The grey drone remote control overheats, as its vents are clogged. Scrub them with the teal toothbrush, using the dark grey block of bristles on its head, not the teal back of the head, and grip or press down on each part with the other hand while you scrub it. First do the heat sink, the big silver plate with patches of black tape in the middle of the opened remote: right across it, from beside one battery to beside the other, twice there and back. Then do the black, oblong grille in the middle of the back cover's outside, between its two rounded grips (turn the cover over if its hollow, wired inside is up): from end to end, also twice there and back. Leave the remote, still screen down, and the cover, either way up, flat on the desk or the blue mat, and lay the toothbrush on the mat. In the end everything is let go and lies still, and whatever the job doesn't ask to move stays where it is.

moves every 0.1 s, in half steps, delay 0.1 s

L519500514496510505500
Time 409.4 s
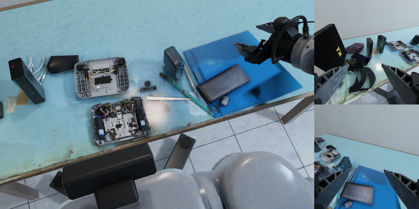C567 R563668368448556565578499563082e611635250 L378667285505556583600501493082e421628171

L538500527493520510500
L568498548487536517495
L587498559483544522495
L602496572482552526492
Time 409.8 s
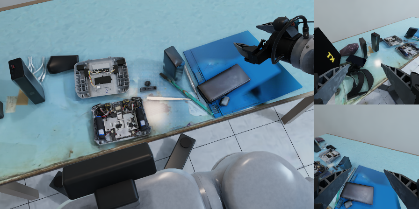C567 R563668368448556565578499563082e611635250 L389667293515564575595511472078e412625177

L610496576482558528495
L614498575482560528493
L617502572484558529495
L620506569488558530493
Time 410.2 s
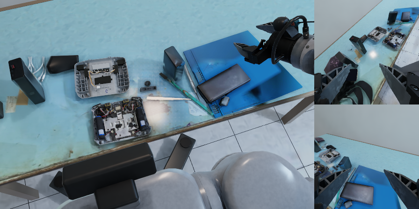C567 R563668368448556565578499563082e611635250 L411668308526578557573522436069e392623196

L621510565490560530495
L625516559491560531493
L625518558494558529495
L629524552496558530493
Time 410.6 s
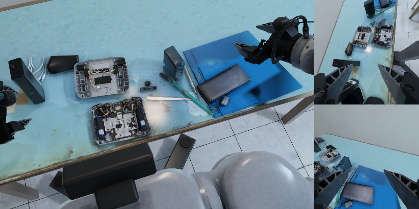C567 R563668368448556565578499563082e611635250 L434671320526588539535530411061e379625230

L629528550498560531495
L631534543500560531493
L628536542502558532495
L626536539502558532493
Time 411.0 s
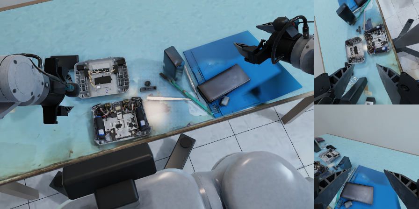C567 R563668368448556565578499563082e611635250 L459678330519593530489532406053e385624267

L626536539501556534495
L625540537500548531494e623450632
L625542537499542527500e635454610
L620542538500534523500
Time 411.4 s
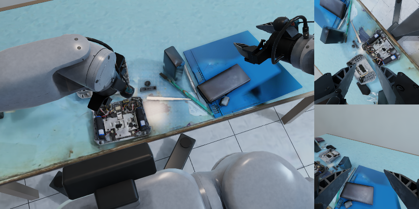C567 R563668368448556565578499563082e611635250 L484686338509597524450526417045e407618294

L621544534499526520500
L622548530498518516500
L623550528497512512500
L611548525495508509500e639512522
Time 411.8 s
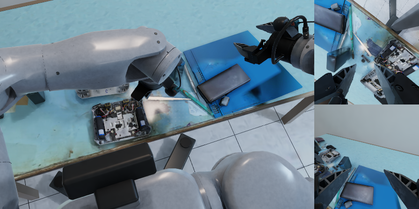C567 R563668368448556565578499563082e611635250 L509695345501597522437518425045e435617306

L600544521495504509500e631512507
L570544524500502506500
L551548518499502504500
L527542516
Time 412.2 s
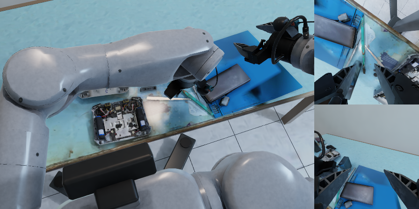C567 R563668368448556565578499563082e611635250 L524704350498598520434514426045e456621308

L516532511
L507518506
L504506501
hold
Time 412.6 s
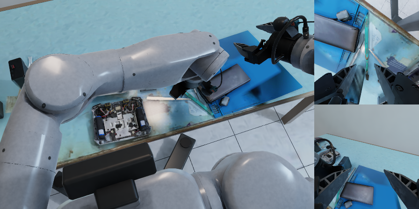C567 R563668368448556565578499563082e611635250 L526708351497598520434513426045e461625307

hold
hold
L502518499502498501488
L505538497500498500488
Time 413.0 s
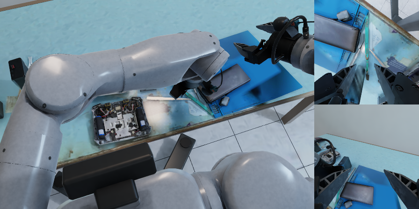C567 R563668368448556565578499563082e611635250 L527709351497598521435514426040e461626307

L504542493498498499487
L503536497500498500492
L502528499500498500492
L501524498500500500495
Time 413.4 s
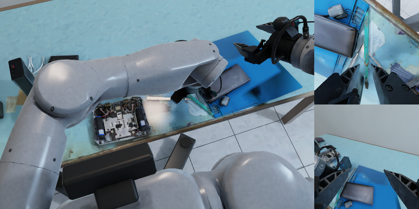C567 R563668368448556565578499563082e611635250 L527717351497598520435514425025e463630307

L500512500500500500475
L501504498500500500477e498512499
L501504498500500500490e496512499
L499502496498500499491
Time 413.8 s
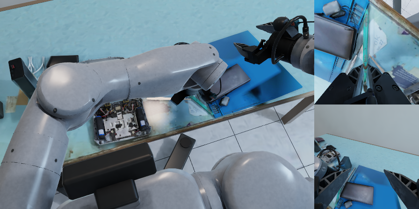C567 R563668368448556565578499563082e611635250 L527718351497598521435514425009e463632307

L499502498498500499491
L499502498500500500492
hold
L499502498
L499502498
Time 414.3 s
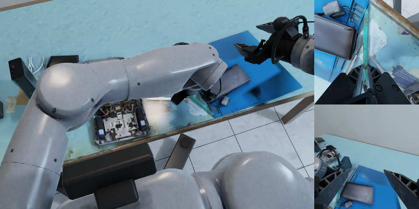C567 R563668368448556565578499563082e611635250 L527718351497598521435514425009e462631307

L499502498
L499502498
L499502498
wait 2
R489500495496498507500 L495482495
R480498490492498514500 L494460490
R467500485487496523493 L483432485503500497492
R455498481484494529493 L475416478505500495492
R446498477478492533490 L466422488521506483492
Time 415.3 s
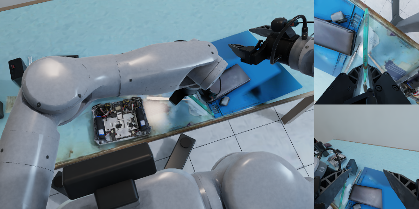C567 R556667365438552559575517564076e611636251 L524707347498597522435516425009e453626308

R439496475477492539493 L463434498539510471492
R437498472476492543490 L453444497545510467492
R438498470476492543493 L455446496545512465492
R437498472474492541490 L454448493545512465492
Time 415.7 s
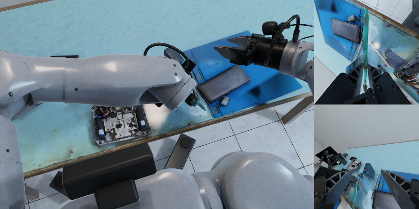C567 R543666359420539546560550562064e611637254 L518694348523582552438553442009e429624305

R435498472474490543492 L455450492545512465492
R433498471476490543489 L453456491543512464492
R435500472476492541493 L450458492543510464492
R434498469476490543490 L450458494543508464492
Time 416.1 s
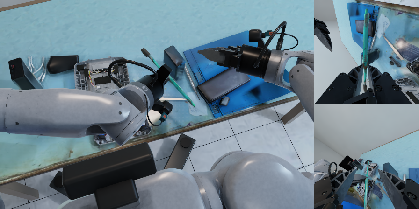C567 R530665353409519536536576553051e612637258 L510681348548549573453584474009e405631293

R432498469476490543493 L450460492543508466492
R436500470475490539490 L450462494543508466492
R436498470477490539493 L449464496543510466492
R441500473481490532492 L450470501538508469492
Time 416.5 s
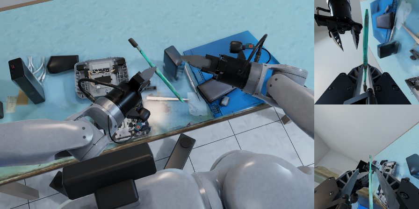C567 R517663348405494529507591540039e612637266 L502669347564506577478597510009e391641278

R443502474485492523495 L451474503535504472492
R450500480492494512500 L462476504529504477492
R453502481496494507500 L470480504524504482492
R464500486 L478484504518502488492
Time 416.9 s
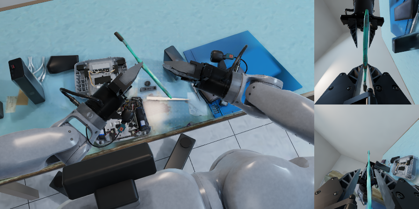C567 R507664344405485527495594533035e612635275 L495663346566477572497594533009e388647269

R470500488 L484492504513500491492
R485500494 L491494504507500496492
R495500496
hold
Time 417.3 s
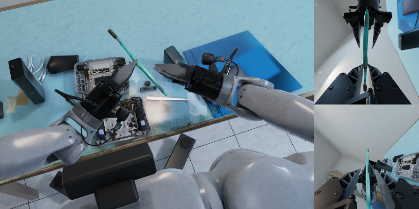C567 R504664343405485526494594533035e611633280 L493662347565471570500593538009e388649268

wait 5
R481502495
R460504489
R457504484
R463504484500496500500
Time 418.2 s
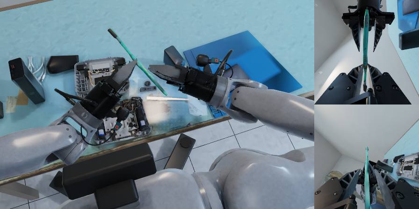C567 R498664341405484527494594533035e610631285 L493662347565471570500592538009e388649268

R480504490502498501465
R491502493500498500465
R499502498498500499480
R501502498498500499491
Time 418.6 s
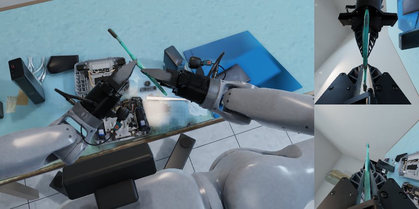C567 R496664340405484526493594534009e609629290 L493662347565471570500592538009e388649268

R501502498500500500492
R500502500500500500492
hold
hold
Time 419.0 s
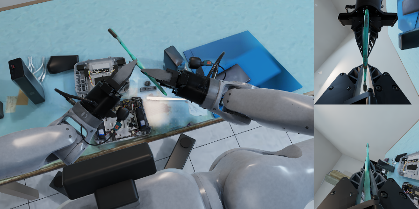C567 R496664340405483526493594534009e609629289 L493662347565471570500592538009e388649268

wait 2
L500500500498500499522
L500500500498500499522
L500500500500500500515
hold
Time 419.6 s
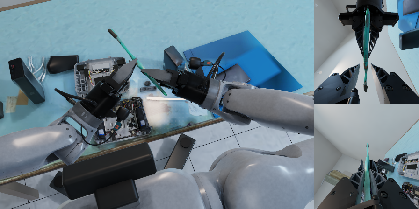C567 R496665340405484526493594534009e609629289 L493662347565471570500592538029e388648268

hold
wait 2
R512498510 L486508484
R526496520501498498492 L471514469
R529498523512494493492 L463526469488498497500
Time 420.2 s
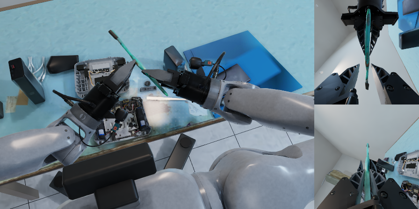C567 R498665341404485524493594533009e609630289 L490662344565470570500592539029e386648265

R524504517519492491492 L463528475480496497500
R519514507527484485492 L467532491465490492492
R517522498535476479492 L469536506451486490492
R518524501540474476492 L473534509445486489489
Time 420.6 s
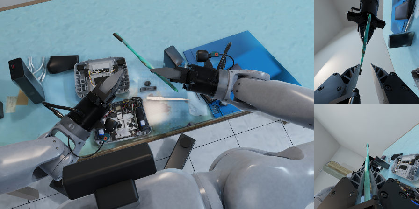C567 R502669341401493510498587550009e609630288 L483670343559487580503599514022e382646258

R518524501540474474492 L470532512444486486492
R518524501540474474492 L470530510446486487490
R516524502540474476492 L470530512445486489493
R516524500540472476492 L471528508445484489494
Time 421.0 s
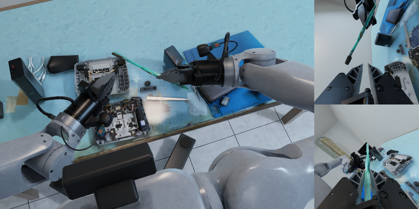C567 R506675340401512490501569572009e608627293 L476680345550520585513595471008e380642254

R516524500540472476492 L471526507447484489500
R516522502540472476492 L478528496447486487495
R516522500540472476492 L477528492447484487500
R516522500542472476492 L481530480445486489500
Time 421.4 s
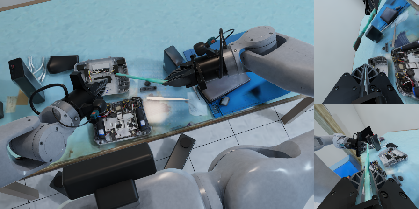C567 R510682339410536476495546589009e606625296 L471688344543550575527573436000e380639254

R516522500542472476492 L482528476445486489500
R515520498542472476492 L484528475445484489500
R513520497539472478492 L484530475445484489500
R511518497537474479492 L486530475447486489500
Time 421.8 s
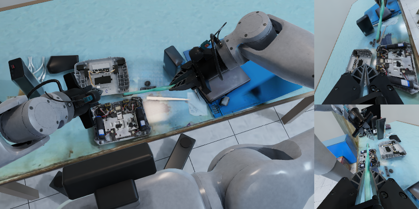C567 R515689338424559473482521596009e606623297 L467695337541575552540537416000e380638256

R511518497537474479492 L486530475449486490500
R509516498530478483492 L489530480459488491500
R506518500522484487492 L490530485467490493500e504484522
R502526499515490492492 L493536488476494496500e505484520
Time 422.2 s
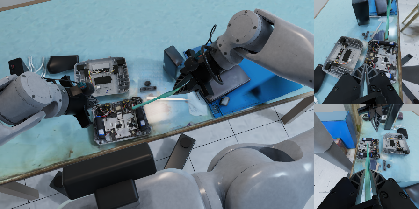C567 R518694338438575477469503595009e606622298 L465702332543585529549505413000e381637260

R499530498509492496492 L493540496488498499500
R501530496 L500540494494500498500
R501526496 L501536496
R501516498 L503520497
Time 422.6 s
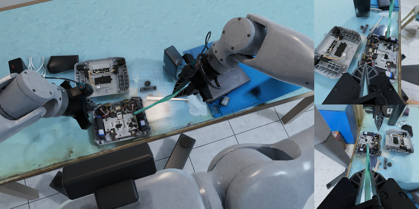C567 R517699338440577478466500594009e605622299 L464709332543586526550501413000e382636262

R501506498 L503508497e502492507
Le500490506
hold
hold
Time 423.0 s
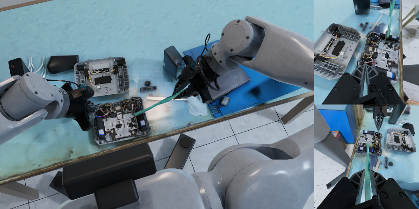C567 R517700338440577478465500594009e605622299 L464710331543586526550501413000e382636262

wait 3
R505508497 L502502499
R508516492 L504504499
R506514493501502498492 L507504498
R503506497502502494492 L507506498
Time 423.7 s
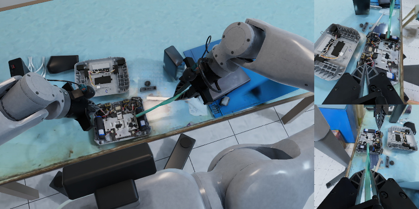C567 R519702337440577478465499594009e605622299 L465711331543586526550501413000e382636263

L502504499e502490509
Le500488506
hold
hold
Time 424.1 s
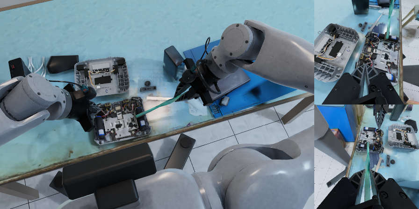C567 R519703337442578479466500594009e605622299 L465711331544586525550500413000e382635264

hold
L500502500
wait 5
L500502500
hold
L500504500
hold
hold
L500502500
hold
L498504499
hold
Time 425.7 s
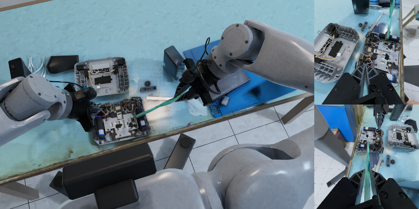C567 R519703337442579479466500594009e605622298 L465712331544586526550500413000e382635264

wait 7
L499504498
L499504498
L499504498
L499504498
hold
hold
hold
R498500499501500498492 L499502498
R499500498501500496492
R490500497502498494492
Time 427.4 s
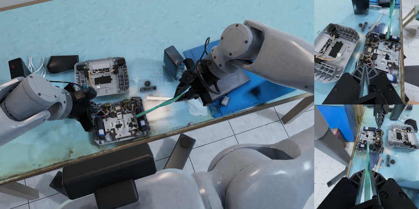C567 R519702337443579479466500594009e605622299 L465712331544586526550501413000e382635264

R483502495
R467502491502500494492
R454502487502500494492
R443500482502496494491
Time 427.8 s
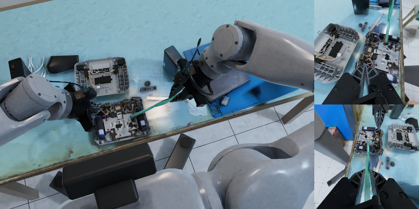C567 R512702336445582481467499594009e602619303 L465712331544586526550501413000e382635264

R439502481502496494492
R441502482502498494492
R445504481500498494492
R461504485500496494491
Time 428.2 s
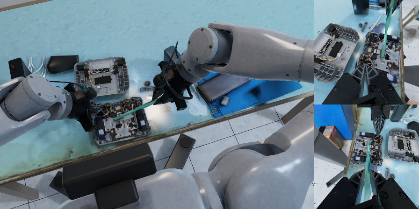C567 R500702333448584482467499594009e596615311 L465712331544586526550501413000e382635264

R474504489502496494491
R497504495502498494492
R513502497502500494492
R534502505502500494492
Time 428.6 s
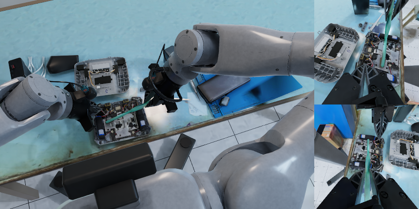C567 R498702332452586483465499594009e594613313 L465712331544586526550501413000e382635264

R549502510502500494492
R558500514
R562500517501502496491
R559500518501504496492
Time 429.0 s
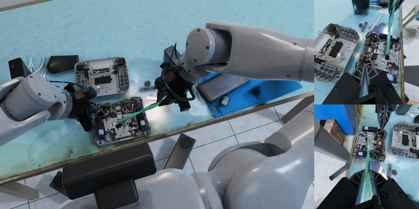C567 R510703334456588483464500593009e598615308 L465712331544586526550501413000e382635264

R553498517501504496492
R538498513503502497492
R525500509503502497492
R504500501501500496492 L499500498
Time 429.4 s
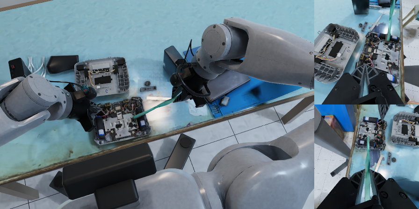C567 R518703337458590485465499594009e602618303 L465712331544586526550501413000e382635264

R488502497502500494492
R467502491502500494492
R454502487502498494492
R445502483502496494492
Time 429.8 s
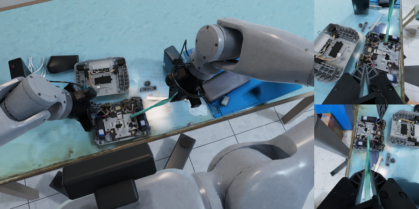C567 R513703336461591487467499594009e599615307 L465712331544586526550501413000e382635264

R439502481500498494492 L499502498
R441504482500498494492
R447504483502496494492
R463504485502496494492
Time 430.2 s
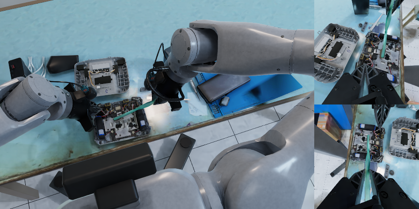C567 R501702334465593488467499594009e591611316 L465712331544586526550501413000e382635264

R474504489500498494492
R495504495500498494492
R513502499502498494492
R535502508502500494492
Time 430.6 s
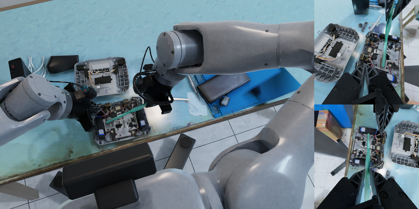C567 R499703333468594488465500594009e588609318 L465712331544586526550501413000e382635264

R549502510502500494492 L499502498
R557502512502502494492
R561500513 L499504498
R558498514501502496492 L499504498
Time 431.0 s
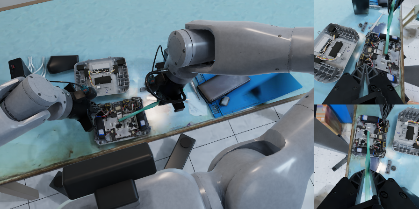C567 R510703335473596489464500593009e593610313 L465712331544586526550501413000e382635264

R554498515503502497492
R539498511503502497492
R526500505501502496492 L499504498
R512500503
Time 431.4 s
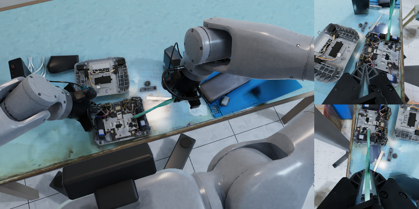C567 R519703337476597491465500594009e598612308 L465712331544586526550501413000e382635264

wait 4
L499502498
hold
hold
R501492498 L498482499499500502514
R499484498 L498460499499500502508
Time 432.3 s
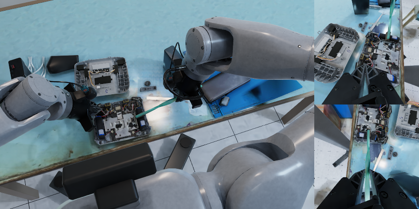C567 R520703337476597491465500594009e598612307 L465711331543587525550500413003e382635264

R499474498 L505456514512506510511
R501468496 L503466526522512519506
R507466496 L509478534531520529516e515464542
R514466495 L510488540539524538512e523458552
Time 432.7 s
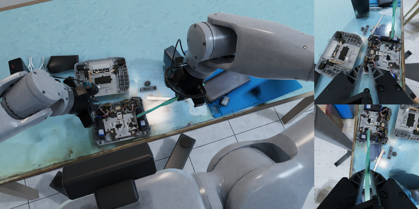C567 R521697336477597491465501594009e600613305 L465705336533588535543519412019e384631268

R516472494 L513492537537526537516
R516478494 L514494533534524534511
R514482494 L511500528525518528511
R512484495 L511508520519514520506e525476536
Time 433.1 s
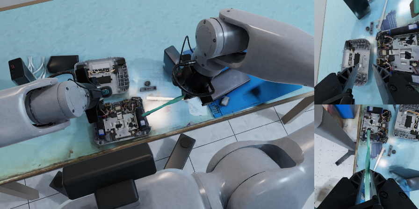C567 R525693334477597491465501594009e604616300 L466704344518583552520549415037e388626277

R509488498 L506516514511508511500e519478528
R505490497 L502524507503504505500
R501494498 L501514504
hold
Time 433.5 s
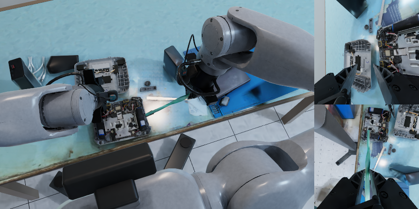C567 R526691334476597491465500594009e605618297 L467708346516581556514554417040e392624281

hold
hold
L507512512
L510526524502502501500
L508530525
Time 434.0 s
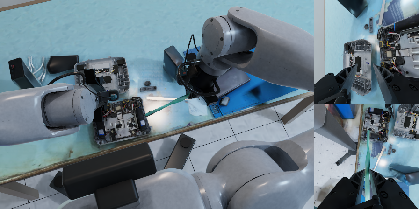C567 R526691334476597491465500594009e605618297 L468710349517581556514555417040e393625283

L504526522e521494522
L503514511500500500460e514488516
L499504504500502500460
L498500501500500500474
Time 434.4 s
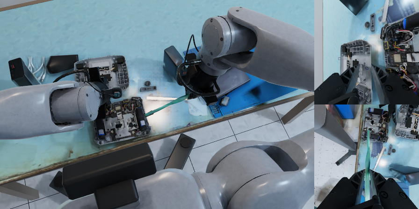C567 R526691334476597491465500594009e605618297 L470713352518580557513556418025e396625286

L497504497498500501476
L497506495498500501476
L497506495498500501476
L497506495
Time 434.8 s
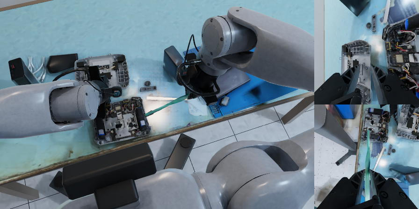C567 R526691334476597491465500594009e605618297 L469713352518580557513556418024e396623286

L498506493
L498506493
L497506495
L497506495
L498506493
L498506493
L497506495
L497506495
L498506493
L497484497
L496462499496498501490
L498442501497496497477
L496432505497496495482
L491418502494488490486e491442479
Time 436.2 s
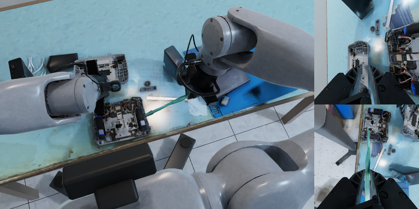C567 R526691334476597491465500594009e605618297 L469703352518582555515553416012e394618284

L489402503494482486489e488438470
L482398499493476479492
L474404489489468472500
L463432475487460465500
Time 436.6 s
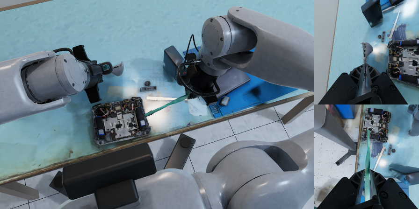C567 R526691334476597491465500594009e605618297 L466685350521584551538541417005e390611275

L457454467485456463500e459496424
L452472458482456460496e461494417
L447470460485456463496
L447478458483454462496
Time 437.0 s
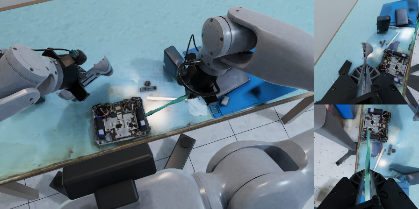C567 R526691334476597491465500594009e605618297 L457678342528583548571515431005e382612260

L451480459484454460496
L451488459484454460496
L449498459482454460496e487524403
L450508457482456462496e494528403
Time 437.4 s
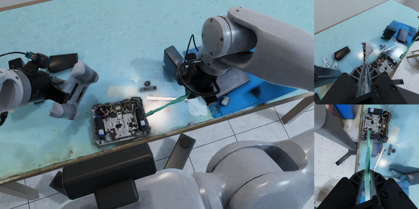C567 R526691334476597491465500594009e605618297 L448676333537580547590483459005e378618241

L447510458482454462496
L451514459482454460496
L451518459482454460496
L456532463482454460496
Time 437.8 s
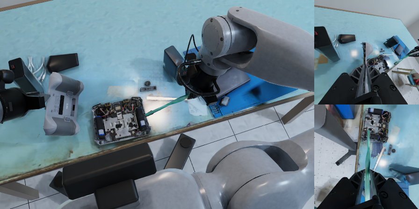C567 R526691334476597491465500594009e605618297 L437679325543575550588454493005e378625222

L461544468482454460496
L470554473481458464496
L474558480482462466496
L483552485487470473496
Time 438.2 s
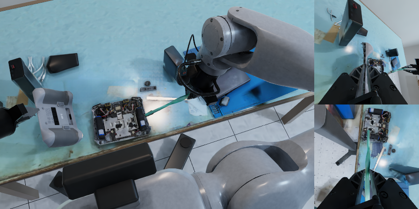C567 R526691334476597491465500594009e605618297 L431689320546569555570433525005e382629211

L485548487489478480496
L494536492495488488496
L497532497497494495496
L501516498
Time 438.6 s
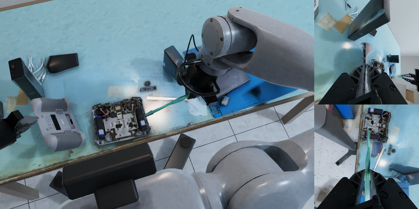C567 R526691334476597491465500594009e605618297 L429697319546568557561429535005e382630209

L501506498
L501504498
L501504498
L501504496
L501504496
L501504496
L501504496
L494510492505500491496
L487518488509500482496
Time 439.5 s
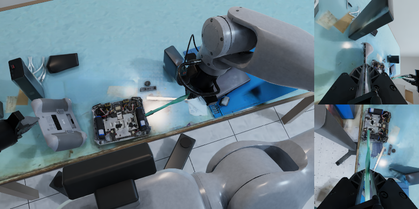C567 R526691334476597491465500594009e605618297 L429698319549565558559426533005e383630209

L475526485507498481496
L473530484507498483496
L469542483505498491496
L468554481
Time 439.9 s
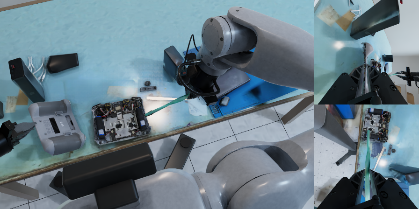C567 R526691334476597491465500594009e605618297 L425702316556555562549418528005e383630208

L475554485
L481550486
L487542488
L489536489
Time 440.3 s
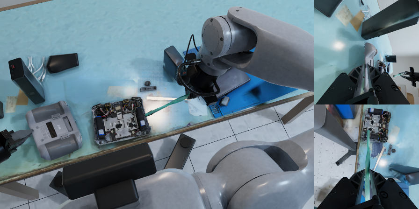C567 R526691334476597491465500594009e605618297 L421711314555555563549418528008e382630211

L494522492
L495512495
L497506497
L499506498
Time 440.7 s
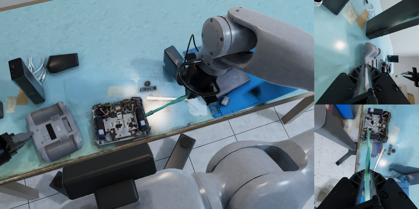C567 R526691334476597491465500594009e605618297 L420713314555555562550418529008e381629212

L499506498
L499504498
L499504498
L499504498
L499504498
L499504498498500501514
L499504498498500501513
L500498500501500498509
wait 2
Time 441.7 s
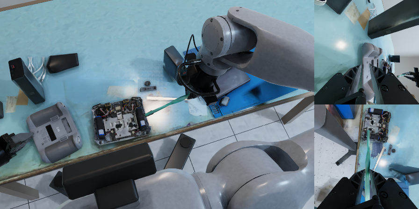C567 R526691334476597491465500594009e605618297 L420714313555556562550419530020e381629213

L500500500
hold
hold
hold
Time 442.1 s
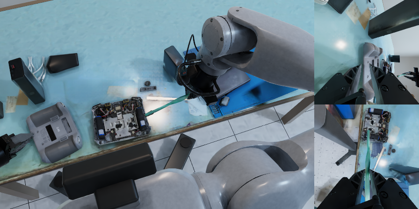C567 R526691334476597491465500594009e605617298 L420715313555556562550418530020e381629212

hold
R477500502500498500492 L492494498
R451502503500494500492 L484490491
R425506508501488496492 L483480495
R402508508499484496492 L488474499
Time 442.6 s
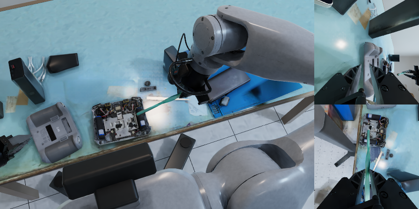C567 R516690335474596491463499593009e597611306 L418713311556556561550418530020e382630210

R384510507499482496492 L496468501501500502500
R372510506499480498492 L499464502501500504500
R367512507499480498492 L507472504502504509496
R365512508501480498492 L515484506501506513500
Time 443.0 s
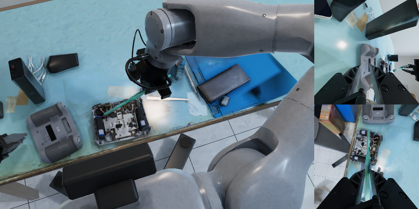C567 R491691338476596488453499588009e575602323 L418708311554559560553421529019e384630206

R364510506501480498492 L523496506501508519491
R364510504499480498492 L527500507502512523493
R379510504498484499492 L528500506500512521493
R393508504500486500492 L525498507501510519500
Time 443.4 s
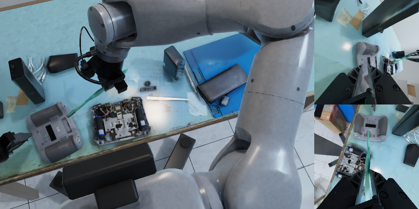C567 R464692340478596485443500582009e551602333 L422709312548567556566430526007e384630206

R423518501500490500492 L522502504500508515493
R444528499500492500492 L518504503501508511500
R474534497 L510508503500504506500
R490534497 L506510502
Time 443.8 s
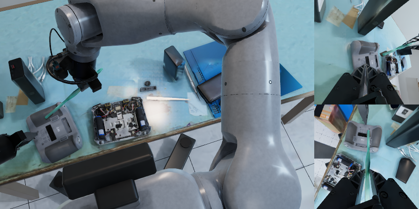C567 R453696340479596484438500579009e538605335 L425710313545571555573436522000e383630208

R500522500 L504508499
R502510501
hold
hold
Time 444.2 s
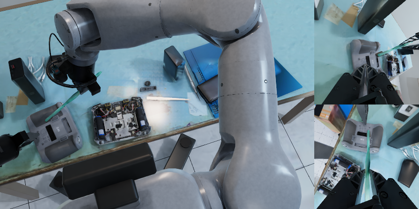C567 R453699340479596484438500579009e536608335 L425711313545571554573436523000e382630210

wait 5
R496516501 L500504500
R489532501498500501492 L501510498
R490538499 L501512496
R492534500 L501512496
R496520499503500497492 L501510498
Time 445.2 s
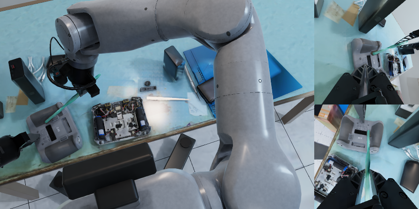C567 R451705341478596483438500579009e533611336 L425713312545571555573436523000e382629210

R498510499507500491492 L501508498
R498502499504500495492 L500504500
hold
hold
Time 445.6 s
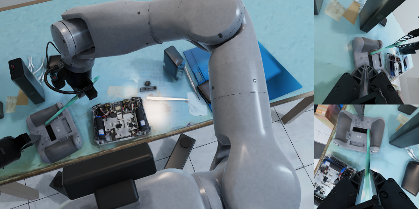C567 R450706340481597485438500579009e531611335 L425714312545571554573436523000e382629211

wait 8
L500502500
hold
L501502498
L501502498
L500504500
L500504500
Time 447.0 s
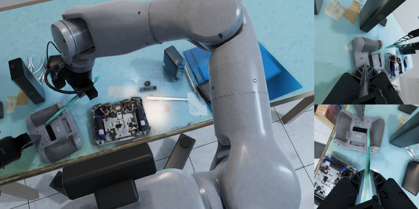C567 R450706341481597485438500579009e531611335 L426714313545570555573436522000e382629211

L499504498
L499504496
L499504498
L499504498
L499506496
R500500500502500499492 L499506496
R502500501 L499506496
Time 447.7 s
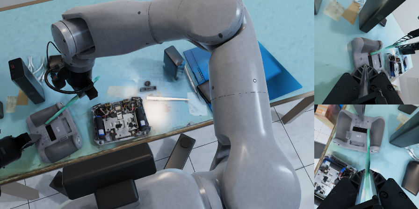C567 R450706341482597486439500579009e531611335 L426714313545570555573435522000e381629212

R505502491503498497492 L499506496
R507502483504498495492 L499506496
R515502469504498495492 L499506496
R520502458504498495492 L499506496
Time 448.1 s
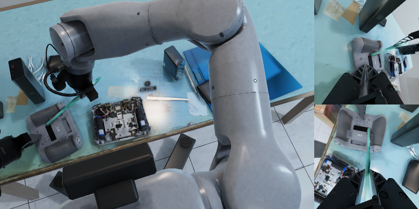C567 R452706338484598489438499579009e532610335 L426714313545570555573435522000e381629212

R524500451 L499506496
R522498452501500496492 L499506496
R516498465503500497492 L499506496
R509498474503498497492 L499506496
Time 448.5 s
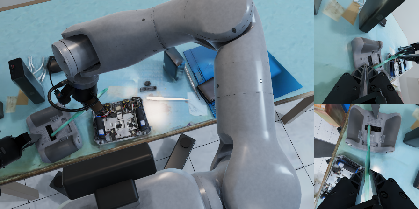C567 R457707330488599491438500579009e534608335 L426714313545570555573435522000e381629212

R500498492503498497492 L499506496
R492498508503500497492 L497506495
R482500526504500495492 L497506495
R479500540504500495492e461490491 L499506496
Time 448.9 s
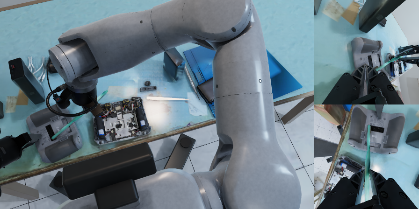C567 R456706331491599492439501579009e531608334 L426714313545570555573435522000e381629212

R476500543505498497492 L499506496
R476500543505498495492 L497506495
R481502532505500495492 L497506495
R486502521 L497506495
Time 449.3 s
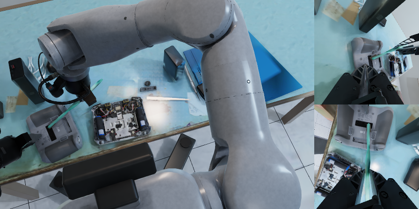C567 R452706340494600496439500579009e525607333 L426714313545570555573435522000e381629212

R496502499503498497492 L497506495
R504502487504498495492 L497508495
R515502469504498495492 L499506496
R520502458504498495492 L499506496
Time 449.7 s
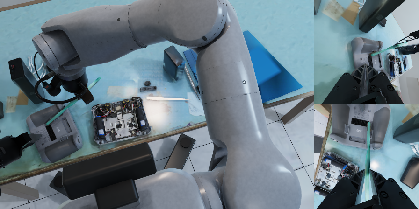C567 R453706339497600499438499579009e523606332 L426714313546570555573435522000e381629212

R522502452 L497506495
R522500452501500496492 L497506495
R516498463502500494492e498480493 L499506496
R509498474e489476489 L499506496
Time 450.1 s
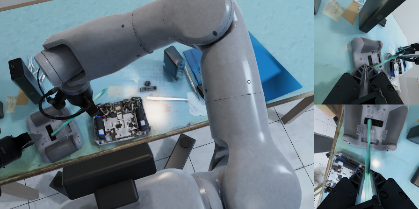C567 R457707330500600499439501579009e524604332 L426714313546570555573435522000e381629212

R501498496505498497492 L497504495
R495500509505498495492 L497504495
R484502527504498495492 L499504496
R479502540505500495492 L499504496
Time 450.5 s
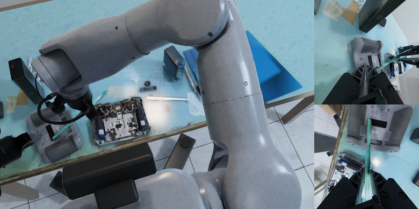C567 R456706331503600502438501579009e521601330 L426714313546570555573435522000e381629212

R475500545505500495492e459494482 L499504496
R475502539e457496482 L499504496
R480500534505500495491 L499504496
R486500521505500495491 L499504496
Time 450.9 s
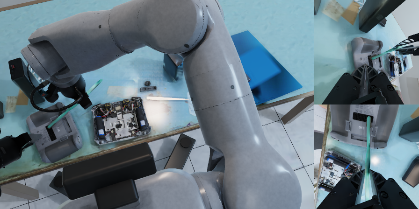C567 R452706340506600504439500579009e514601328 L426714313545570555573435522000e381629212

R492502508 L499504496
R498502501 L499504496
L499504496
L499502496
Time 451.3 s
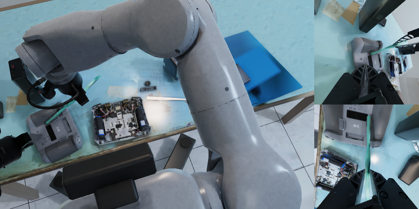C567 R451706341507600506439500579009e512601327 L426714313545570555573435522000e381629212

L499502496
L499502496
L499504496
L499504498
R504478501 L499484498
R508454502 L497464495
R523432515501502502492 L493432496502500501514
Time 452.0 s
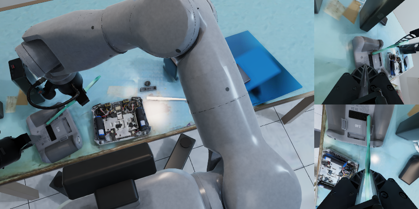C567 R452703341508600505438501579009e515598326 L425712311545572553573436523000e383630208

R537422523501504504492 L490412493504500501510
R568434538498512506492 L482406489506498502521
R591450546498516508492 L478410483504498501515
R612462554497520510492 L479424486504498501519
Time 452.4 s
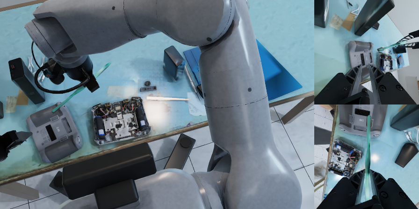C567 R465691347505600504443500582009e528590326 L423695308546572553573436523023e388632199

R619462558497522512492 L480436488504500501512
R623462559497522512492 L486454492504500501510
R623462559497522510492 L488466497504498501505e508482488
R622466555497522510492 L497482497e502476494
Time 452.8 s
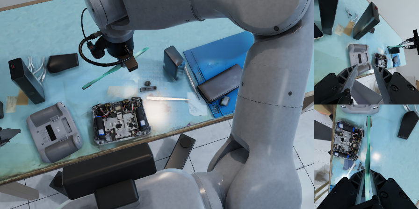C567 R490685358500600501455499589009e551587324 L420685306545570555573436522038e392632194

R622472553497522510492 L501496496
R626480547497520510492
R626484545497520512492e602526468
R627490544497520512492e596534467 L501496502
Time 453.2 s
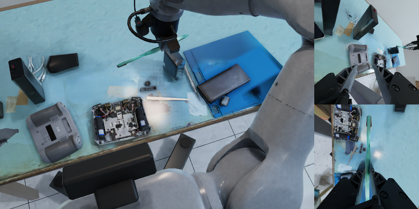C567 R515681368495600499466499594009e570588319 L420685305545571554573436523038e392630193

R628496542499520512492 Le497484503
R629500538499520510492 Le497480503
R629500538497520510492
R621518536498518508492
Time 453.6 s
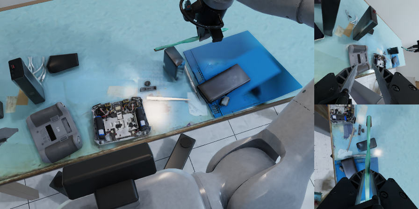C567 R542681375488599498477499597009e585595313 L420685305545571555573436523038e392628193

R613536535500518508492
R601564526498516508492
R594586522496514505492
R577590515497510503492 Le497484503
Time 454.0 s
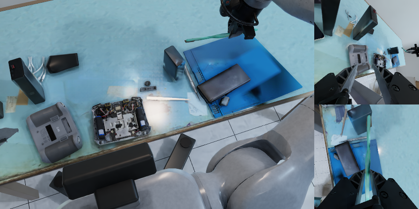C567 R563692382483599499487499599009e591602312 L420685305545571555573436523038e392627193

R563584513497508503492 Le497482503
R538576506498506501492 L499504496
R518572501
R502558499
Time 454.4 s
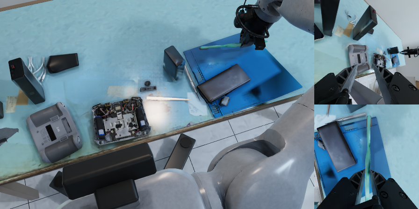C567 R571708384482598499491499600009e590609316 L420685305545571555573436522038e391625194

R500546500
R498534501
R498528501 Le497484503
R498514501 Le497484503
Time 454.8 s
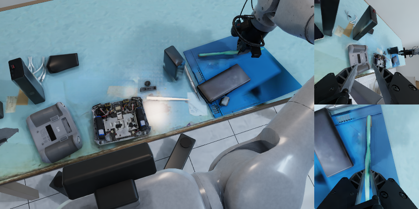C567 R572716383483598498491500600009e588612319 L420684306545570555573436522038e391625194

hold
R497498503
R497498503
R497496503
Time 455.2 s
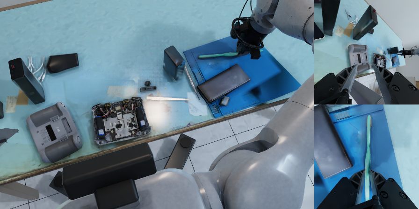C567 R572717383483598498491500600009e588613319 L420685305545571555573436522038e391623194

R498498501
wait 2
R499498502499500502522
R499498502499500502522
R500500500500500500516
hold
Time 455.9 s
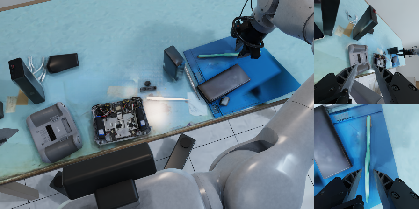C567 R572717384482598498491500600029e588613319 L420685305545571555573436522038e391623194

hold
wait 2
R502480501
R502460501
R510438503500502500507
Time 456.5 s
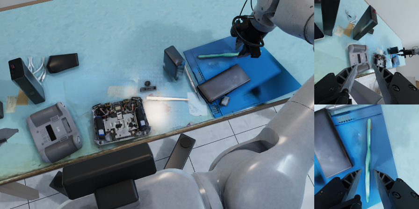C567 R571713383482598498490500600029e589612318 L420685305545571555573436522038e391623194

R515428504500502500507
R521432506502500501517
R526442505502500501514
R524460504502500501513
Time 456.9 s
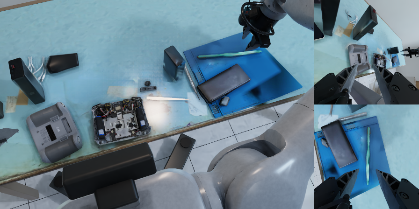C567 R575700384482598497490501600048e591608315 L420685305545571555573436522038e391623194

R519472505502502501507
R510486501
R506496500
hold
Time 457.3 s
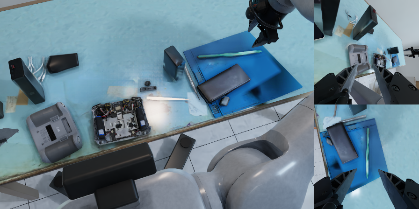C567 R577696384482598499491500600054e592607313 L420685305545571555573436522038e391623194

hold
hold
hold
hold
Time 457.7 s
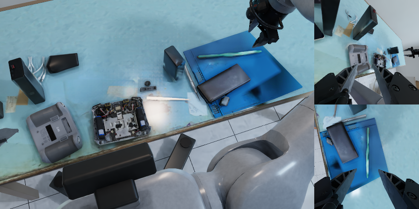C567 R577697384482598499491500600054e592607313 L420685305545571555573436522038e391623194

hold
hold
hold
hold
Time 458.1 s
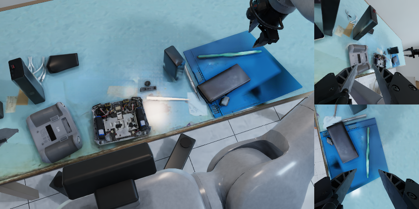C567 R577697384482598498491500600054e592607313 L420685305545571555573436522038e391623194

hold
hold
hold
hold
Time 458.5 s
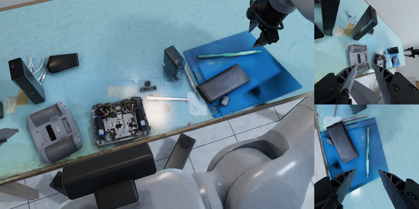C567 R577697384482598498491500600054e592607313 L420685305545571555573436522038e391623194

done
